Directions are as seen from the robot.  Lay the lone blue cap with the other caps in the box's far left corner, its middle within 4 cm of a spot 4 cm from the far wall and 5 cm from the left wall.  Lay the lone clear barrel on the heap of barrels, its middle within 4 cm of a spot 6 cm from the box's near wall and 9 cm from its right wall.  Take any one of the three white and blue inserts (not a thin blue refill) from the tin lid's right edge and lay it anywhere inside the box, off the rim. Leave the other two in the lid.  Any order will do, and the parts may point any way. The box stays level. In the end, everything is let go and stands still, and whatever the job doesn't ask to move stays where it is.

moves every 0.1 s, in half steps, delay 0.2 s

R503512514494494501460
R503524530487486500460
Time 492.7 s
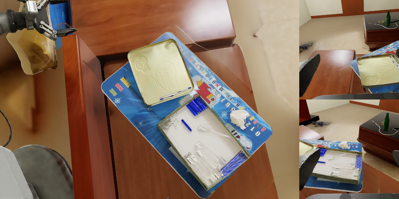C572 R524742250561532572577497436101e400748159 L447739397590530531530507405101e306752322

R507538546480478501460e586452440
R509546554477474503460e608436434
R504538536481482503462
R506536535483484502474
R508542547479478502488e607434468
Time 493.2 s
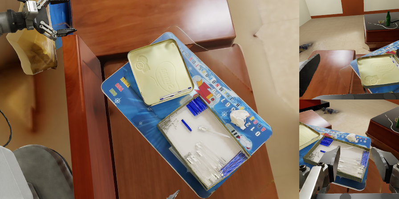C572 R525749259550543576586490449041e416740150 L447739397590530531530507405101e306752322

R507530537482484500500e589432467
R506536535482484500500
R504546549479478502500
R507532537483482502500e595424493
R509530536483482502500e603400501
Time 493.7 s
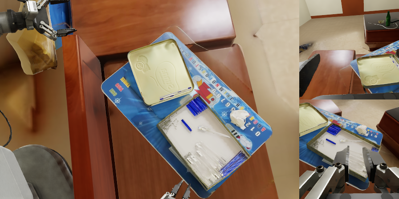C572 R526757269537555575593483466022e437726145 L447739397590530531530507405101e306752322

R509544545478478500500
R511534530482484500500
R511534535482484500500
R511538550478478500500e563568565
R509522545487484502500e552542550
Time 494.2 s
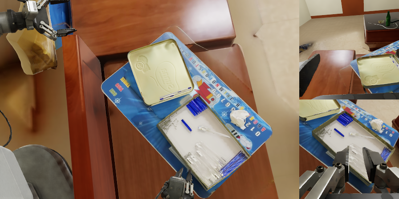C572 R528766279525568569597480485022e462711148 L447739397590530531530507405101e306752322

R515518544487484500500
R512538547478478500500
R509524545487484500500
R514524542487484500500
R512538547479478502500e565502577
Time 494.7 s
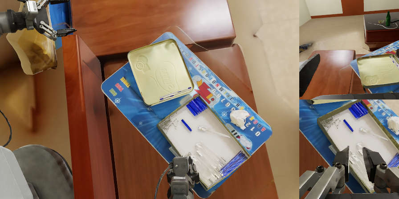C572 R529774290512579560598480506022e475723164 L447739397590530531530507405101e306752322

R508528543486484503500e553496563
R514528538484486499500
R511540546478480500500
R504528545483482502500
R512528539485484501500
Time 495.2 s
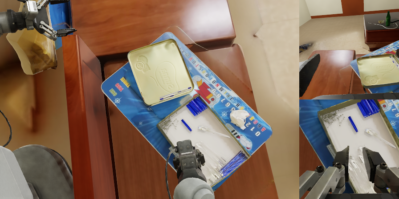C572 R531782300503587549596483524022e487725179 L447739397590530531530507405101e306752322

R515540544478480500500
R506532539483484502500
R511532537483484502500
R517546539478480500500
R506536539484484499500
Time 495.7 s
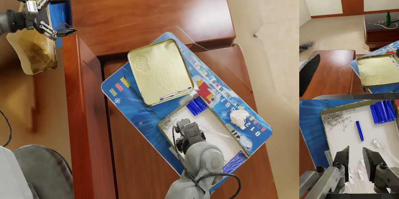C572 R533790310495594534590490542022e497723201 L447739397590530531530507405101e306752322

R511536528484486499500
R514542524480482501500e515472589
R505540533483482502500e511470595
R513534518484488499500
R513530509487492500500
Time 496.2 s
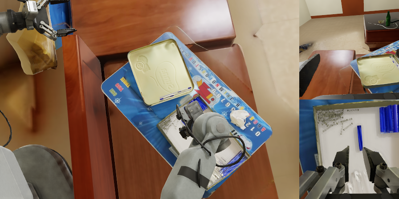C572 R534800320490598518581498558022e501720222 L447739397590530531530507405101e306752322

R505524511489492501500
R507520505491494500500
R505516506493494499500
R504512504496496500500e502482526
R504512503e502482517
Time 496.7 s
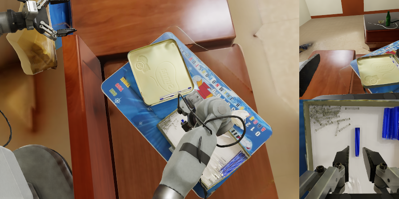C572 R535806323489599508576504564022e501717237 L447739397590530531530507405101e306752322

R509514500
R504514503
R498512505
R498508501
R498504501
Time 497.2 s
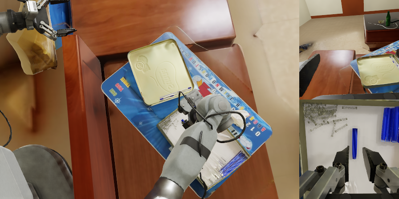C572 R536809325489599506576504565022e500715241 L447739397590530531530507405101e306752322

hold
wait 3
R500508500
R500514500
R499514498
R499514498
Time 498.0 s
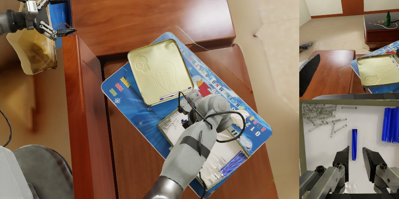C572 R536810325488599506576505565022e500716242 L447739397590530531530507405101e306752322

R500514500
R500514500
R500512500e501492506
R500514500e501492506
R505512497
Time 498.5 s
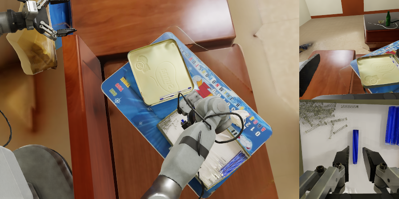C572 R535814325488599507576505565022e499717243 L447739397590530531530507405101e306752322

R504508500
R502510499
R499508498
hold
hold
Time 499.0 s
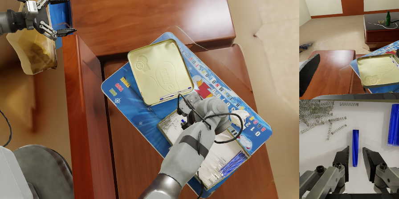C572 R536816325488599506576505565022e499717244 L447739397590530531530507405101e306752322

hold
R503500501500500500478
R500500500500500500478
R500500500500500500486
R500500500500500500493
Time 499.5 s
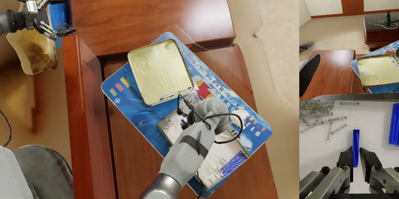C572 R536817325488599506576505565011e499717244 L447739397590530531530507405101e306752322

R502500499500500500493
R502500499500500500493
R502486499
R500472500
R514454524502502495493
R527444547507504492493
R531460558509502491493
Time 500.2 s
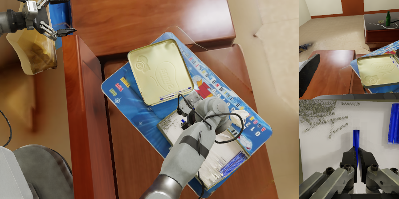C572 R536814325489599506576505565007e499716244 L447739397590530531530507405101e306752322

R531484549505502493493
R526498539502502495493
R522498527503504496493
R520502517
R514506515503502496493
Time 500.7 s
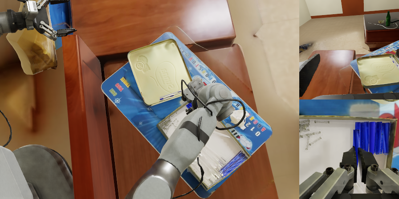C572 R542808336494599511577498564007e497713253 L447739397590530531530507405101e306752322

R511508517
R508508512
R508508512502502499493
R505504506
R503508501
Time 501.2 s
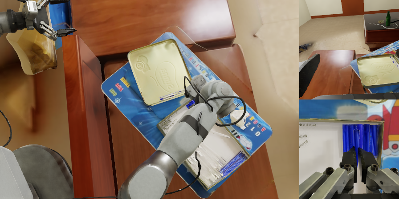C572 R545809340497599512577495563007e494714258 L447739397590530531530507405101e306752322

R499512503
R499512503
R499506503
hold
hold
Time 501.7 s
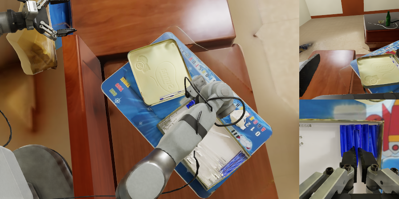C572 R545812341497599513578494562008e493715260 L447739397590530531530507405101e306752322

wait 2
R500500500500500500515
R500500500500500500515
R504484496499496498512
R506468490498494496500
R522468472496480493500
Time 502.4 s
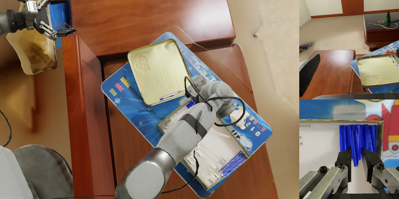C572 R545811341497599513578494563019e493714260 L447739397590530531530507405101e306752322

R532478455493466490500
R540492445490462489500
R541496444492464488500
R541498442492466488500
R535498449493470490500
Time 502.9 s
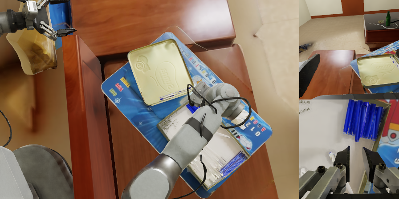C572 R551807332501600508560493580020e497711256 L447739397590530531530507405101e306752322

R523496469495478494500
R519500475495482494500
R519504475496484493500
R517504476497486495500
R513504480496488497500
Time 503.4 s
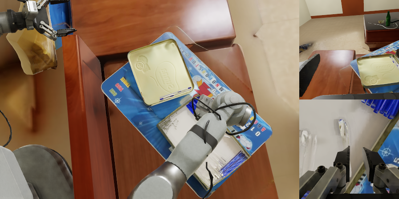C572 R558807323507600504540493592020e499709251 L447739397590530531530507405101e306752322

R511502486496490497500
R510500488498492496500
R507504492499494498500
R505510493499496498500
R504514496499496498500
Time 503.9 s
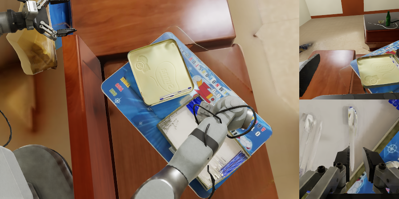C572 R561808319509600503531494595020e500709249 L447739397590530531530507405101e306752322

R500512496
R500506496
hold
hold
hold
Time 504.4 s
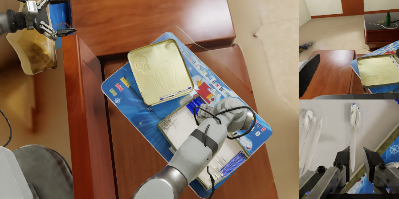C572 R561810319510599503528494596020e499710250 L447739397590530531530507405101e306752322

R499506498
R499512498
R499512498
R499512498
R500514500
R498512501
R498512501
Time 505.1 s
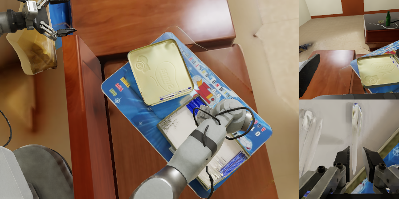C572 R561813318510599503528494596020e499711250 L447739397590530531530507405101e306752322

R500512500
R500512500
R500510500
R502510499
R501506497
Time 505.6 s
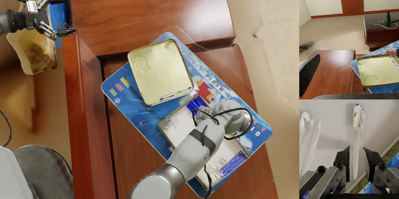C572 R561815318510599503528494596020e498712252 L447739397590530531530507405101e306752322

hold
hold
hold
hold
R500500500499500498479
R500500500499500498479
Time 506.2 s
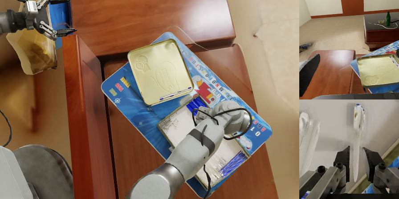C572 R561816318510599503528494596020e497713252 L447739397590530531530507405101e306752322

R499500503500498500487
R503498501500500500493
R501498502500500500493
R499500503500500500493
R498480501500502500493
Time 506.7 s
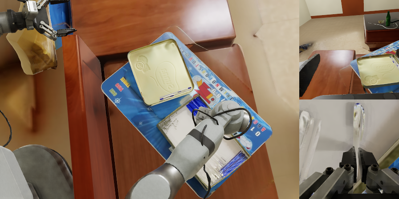C572 R561817318510599502528495596008e498713252 L447739397590530531530507405101e306752322

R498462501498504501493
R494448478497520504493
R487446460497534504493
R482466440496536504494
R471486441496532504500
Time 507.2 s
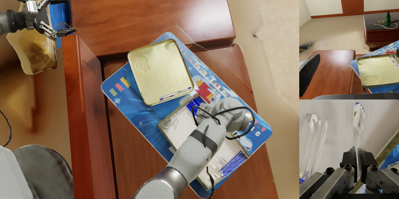C572 R560809315509600499539497592003e500710247 L447739397590530531530507405101e306752322

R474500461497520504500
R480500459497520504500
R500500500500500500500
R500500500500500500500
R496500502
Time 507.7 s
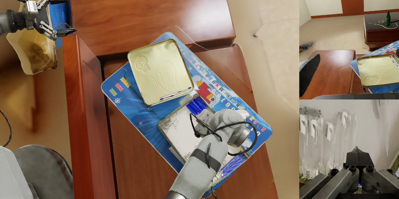C572 R557806303507600494559501581000e504707233 L447739397590530531530507405101e306752322

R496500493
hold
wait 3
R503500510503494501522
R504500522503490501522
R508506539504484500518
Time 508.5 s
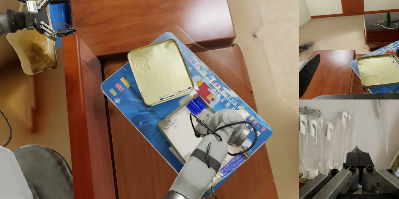C572 R556806303507600494559501581001e504707234 L447739397590530531530507405101e306752322

R510508544506482499506
R512510534504486498500
R509508518502492499500
R506508517502492499500
R507510514502492499500
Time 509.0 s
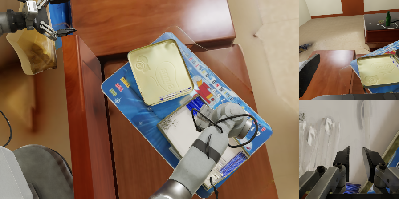C572 R558807312507600499548498588021e502708241 L447739397590530531530507405101e306752322

R505510515502492499500
R505510511502494499500
R506510508502494499500
R504510509500494500500
R503510510500494500500
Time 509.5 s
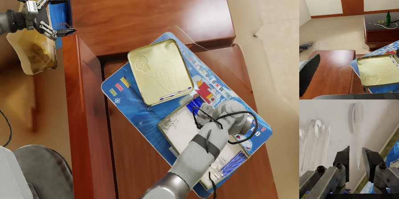C572 R559809316507600502542495591021e501709245 L447739397590530531530507405101e306752322

R503508505
R504506498
R502504499
hold
hold
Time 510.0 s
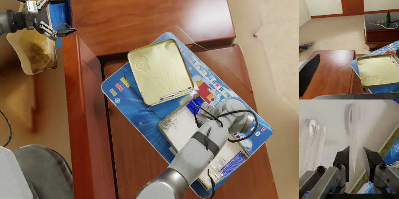C572 R560810318507600503539495592021e500710248 L447739397590530531530507405101e306752322

hold
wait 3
R500506500
R500512500
R499510498
R499510498
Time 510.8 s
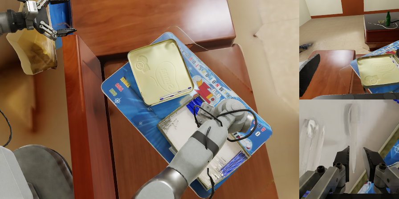C572 R560811318507600503538495592021e499710249 L447739397590530531530507405101e306752322

R500512500
R500512500
R500512500
R502512499
R499512498
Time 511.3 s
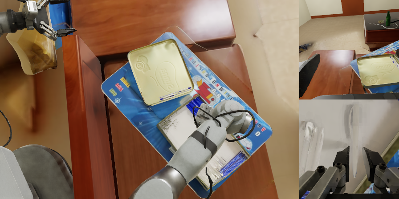C572 R559814318507600503538495592021e499712250 L447739397590530531530507405101e306752322

R499510498
R500510500
R500506500
hold
hold
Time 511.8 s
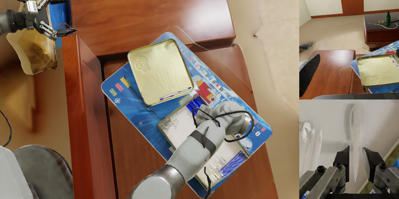C572 R559816318507600503538495592021e498713251 L447739397590530531530507405101e306752322

hold
R502500499500498500478
R502500499500498500478
R502500499500500500487
R500500500500500500493
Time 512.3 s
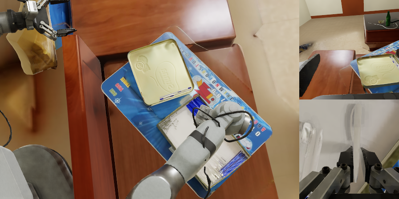C572 R559816318507600503538495592011e498713252 L447739397590530531530507405101e306752322

R498500501500500500493
R498500501500500500493
hold
hold
hold
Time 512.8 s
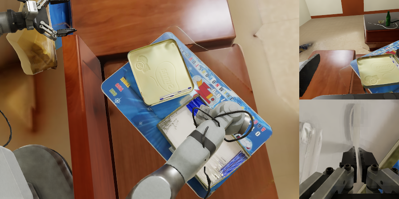C572 R559816318507600503538495592008e498713251 L447739397590530531530507405101e306752322

hold
R502484499
R502468499
R496448482499516503493
R489440463497530504493
R482460446496530504493
R474482443496526504493
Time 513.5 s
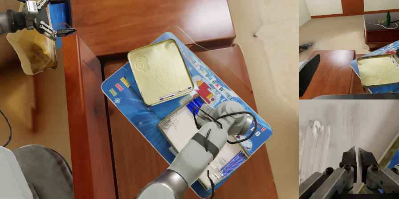C572 R559810314506600500546497589008e500710246 L447739397590530531530507405101e306752322

R476496456497518504493
R481498458499518503493
R480498459498520505493
R482500455497518504493
R487500473499512503493
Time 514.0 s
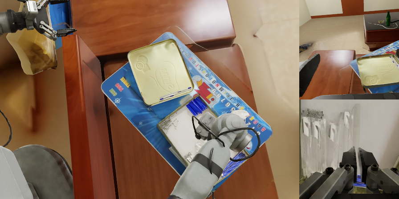C572 R555806300503600496565501576008e504707230 L447739397590530531530507405101e306752322

R487506482499510503493e504488485
R490510485499510503493e503488492
R498510479497508499493
R498508483498508501493
R495508489499506503493
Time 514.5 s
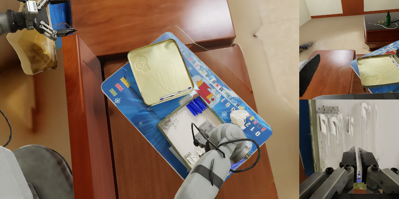C572 R552808293500600494573504568008e505706224 L447739397590530531530507405101e306752322

R494506492
R499508494500504500493
R499512498e501494506
R496516502e501494511
R501508497
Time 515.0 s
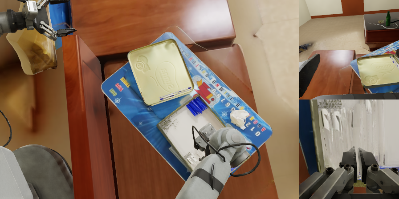C572 R552810291499600493576505565008e505706222 L447739397590530531530507405101e306752322

R503500501
R502496504
R502496504
hold
hold
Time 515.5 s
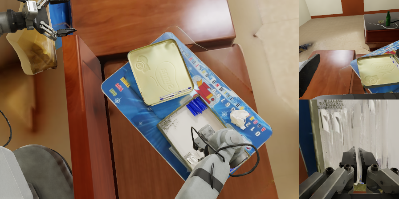C572 R552811291500600493576505565008e505705222 L447739397590530531530507405101e306752322

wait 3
R500500500498502501514
R500500500498502501510
R499482503502504499507
R498466501502508499500
R495460521506520499500
R489462541510532497500
R484476553512536496500
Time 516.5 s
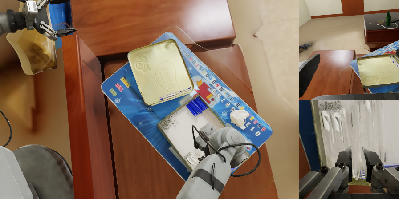C572 R552807291499600494580504560016e505704221 L447739397590530531530507405101e306752322

R479488557514536497500
R476498556513536498500
R476504554511536499500e509420536
R476502561513536498500
R493500546507542492500e501344589
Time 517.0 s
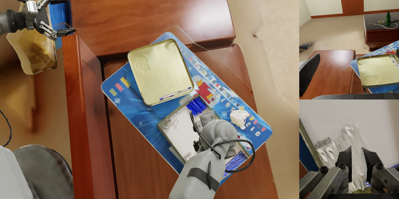C572 R547803304501600505595497531016e505703221 L447739397590530531530507405101e306752322

R502498539506552490500e491368587
R502500539506556490500e485398583
R499500543506556490500e484430572
R493500546507552492500e486462558
R486502549506544495500
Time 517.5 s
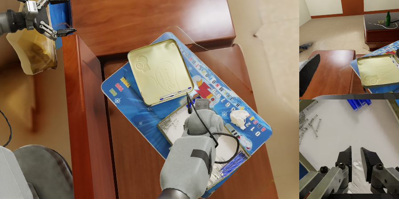C572 R542803319506599515600494500016e505684234 L447739397590530531530507405101e306752322

R481502552507536496500
R475502559513536498500
R472504561513536498500e492510538
R471504559511534499500e487506546
R479502557509534496500
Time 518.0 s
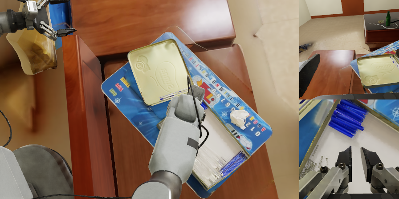C572 R540803332517597519591492460016e503683243 L447739397590530531530507405101e306752322

R483502555512536496500
R474504560513536498500
R476502561513536498500
R477502562513536498500
R480506559511536499500e483572533
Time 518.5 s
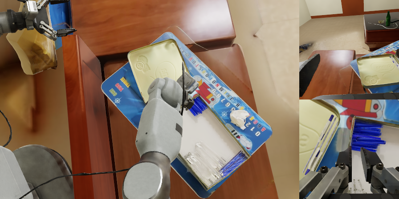C572 R535803347527594521573494431016e500688253 L447739397590530531530507405101e306752322

R481510552510532497500e482582527
R481514538510524502500
R485518528507518501500
R496520520506520499500
R492524515504518500500e484554512
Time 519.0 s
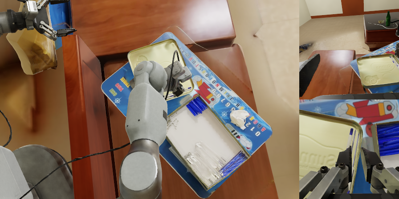C572 R531805358535592520552499414016e496701261 L447739397590530531530507405101e306752322

R493520512504514500500e485552505
R490518512505512502500
R493516508503508501500
R498516505503506501500
R501518502503506501500
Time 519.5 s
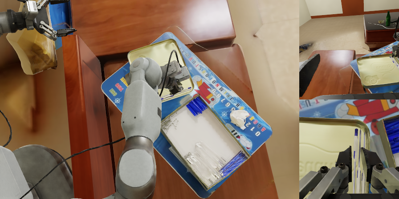C572 R530809362538590519540502408016e493709264 L447739397590530531530507405101e306752322

R498514501e491530500
R496508504e493524499
R494508501
hold
hold
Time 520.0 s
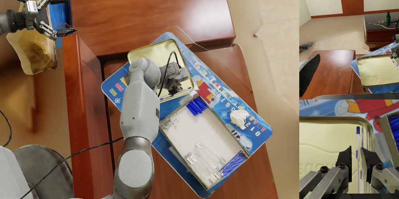C572 R530811362539590519537504407016e491713264 L447739397590530531530507405101e306752322

hold
R500508500
R502512499
R502510499
R500512500
R499514503e490522503
R498512501e492524502
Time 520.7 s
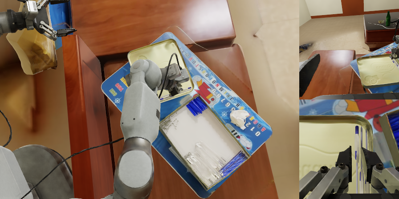C572 R530813362538590519537504407016e491714264 L447739397590530531530507405101e306752322

R494510501
R496508502
R499508503
R497508504
R497508504
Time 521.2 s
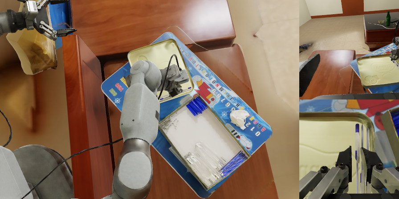C572 R530815362538590519537504407016e490718264 L447739397590530531530507405101e306752322

R496510502
R497510499e492516502
R497506499e494514501
R496502502
hold
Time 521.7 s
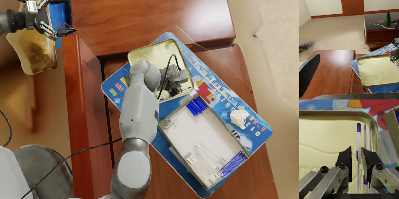C572 R530817362539590519537504407016e489719265 L447739397590530531530507405101e306752322

hold
hold
hold
R500500500499502498483
R500500500499502498483
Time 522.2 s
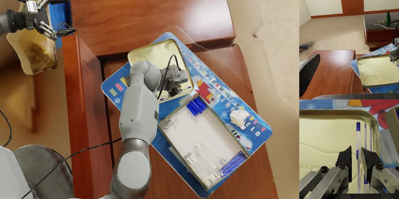C572 R530817362538590519537504407016e489720265 L447739397590530531530507405101e306752322

R498502501500500500491
R502500499500500500495
R501500497500500500495
R501500497500500500495
R502482499
R502462499
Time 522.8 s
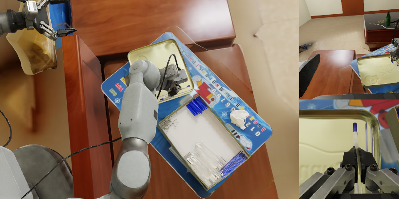C572 R529817363539590519537504407006e489719264 L447739397590530531530507405101e306752322

R514438478500498500495
R522426454502494499495
R532450438502494499495e543490416
R525480441501494502495e529506423
R518500442502494504495
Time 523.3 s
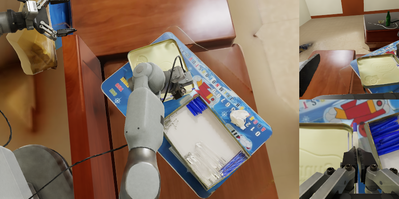C572 R534806355539590519538503408006e495715256 L447739397590530531530507405101e306752322

R514500460
R516498456
R518498451500494500495
R533498432
R521496456e507508450
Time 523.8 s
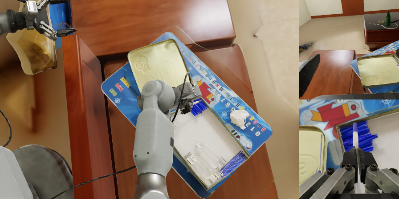C572 R540805342537590521541504409006e501715240 L447739397590530531530507405101e306752322

R516504461500496500495e501514453
R515512454501494502495
R525514443
R514508464
R502520486500496500495
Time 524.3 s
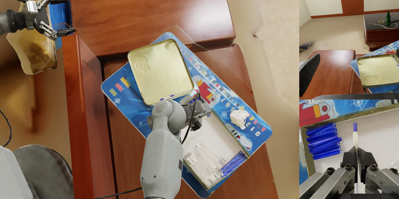C572 R547806328537590521544503410006e502715227 L447739397590530531530507405101e306752322

R499528494
R500532491
R501526493
R502520495
R499514498e496514496
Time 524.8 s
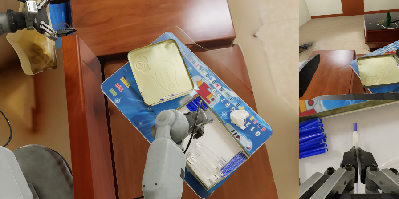C572 R548811324537590522545503411006e502717223 L447739397590530531530507405101e306752322

R498514501e495516498
R497514504
R497514504500498500495
R499510503
R498506501
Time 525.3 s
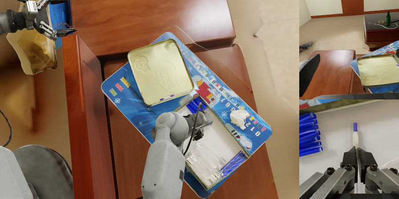C572 R548815323537590522545503411006e501719223 L447739397590530531530507405101e306752322

R496504502
hold
hold
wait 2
R499500503500500500519
R500500500500500500519
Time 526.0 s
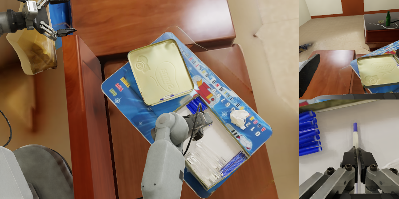C572 R548816323537590522546503411006e501720224 L447739397590530531530507405101e306752322

R500484500500500500515
R500470500500500500505
R502434495
R502408490
R502400481
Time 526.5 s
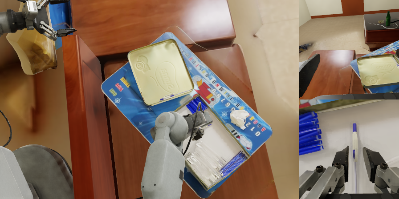C572 R548813323537591521546502411023e502718222 L447739397590530531530507405101e306752322

R497408477e504474449
R497428472e502482454
R497440479
R496460487
R498470492
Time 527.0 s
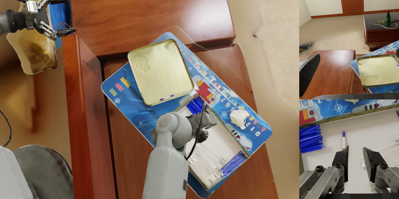C572 R548794316537591521545502411023e503712213 L447739397590530531530507405101e306752322

R498484496
R502490499
R500494500
R500496500
hold
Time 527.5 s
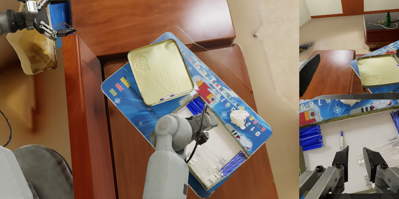C572 R548789315537590522546503411023e504710210 L447739397590530531530507405101e306752322

hold
hold
hold
hold
hold
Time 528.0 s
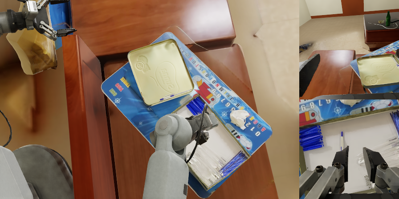C572 R548789315537590522546503411023e504709210 L447739397590530531530507405101e306752322

hold
hold
hold
hold
hold
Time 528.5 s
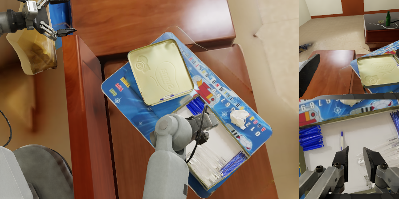C572 R548789315537590522546503411023e504709210 L447739397590530531530507405101e306752322

hold
hold
hold
hold
hold
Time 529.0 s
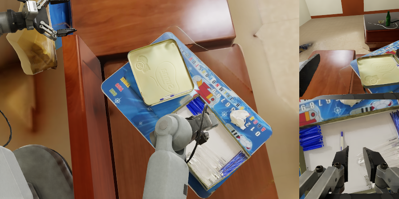C572 R548789315537590522546503411023e504709210 L447739397590530531530507405101e306752322

done
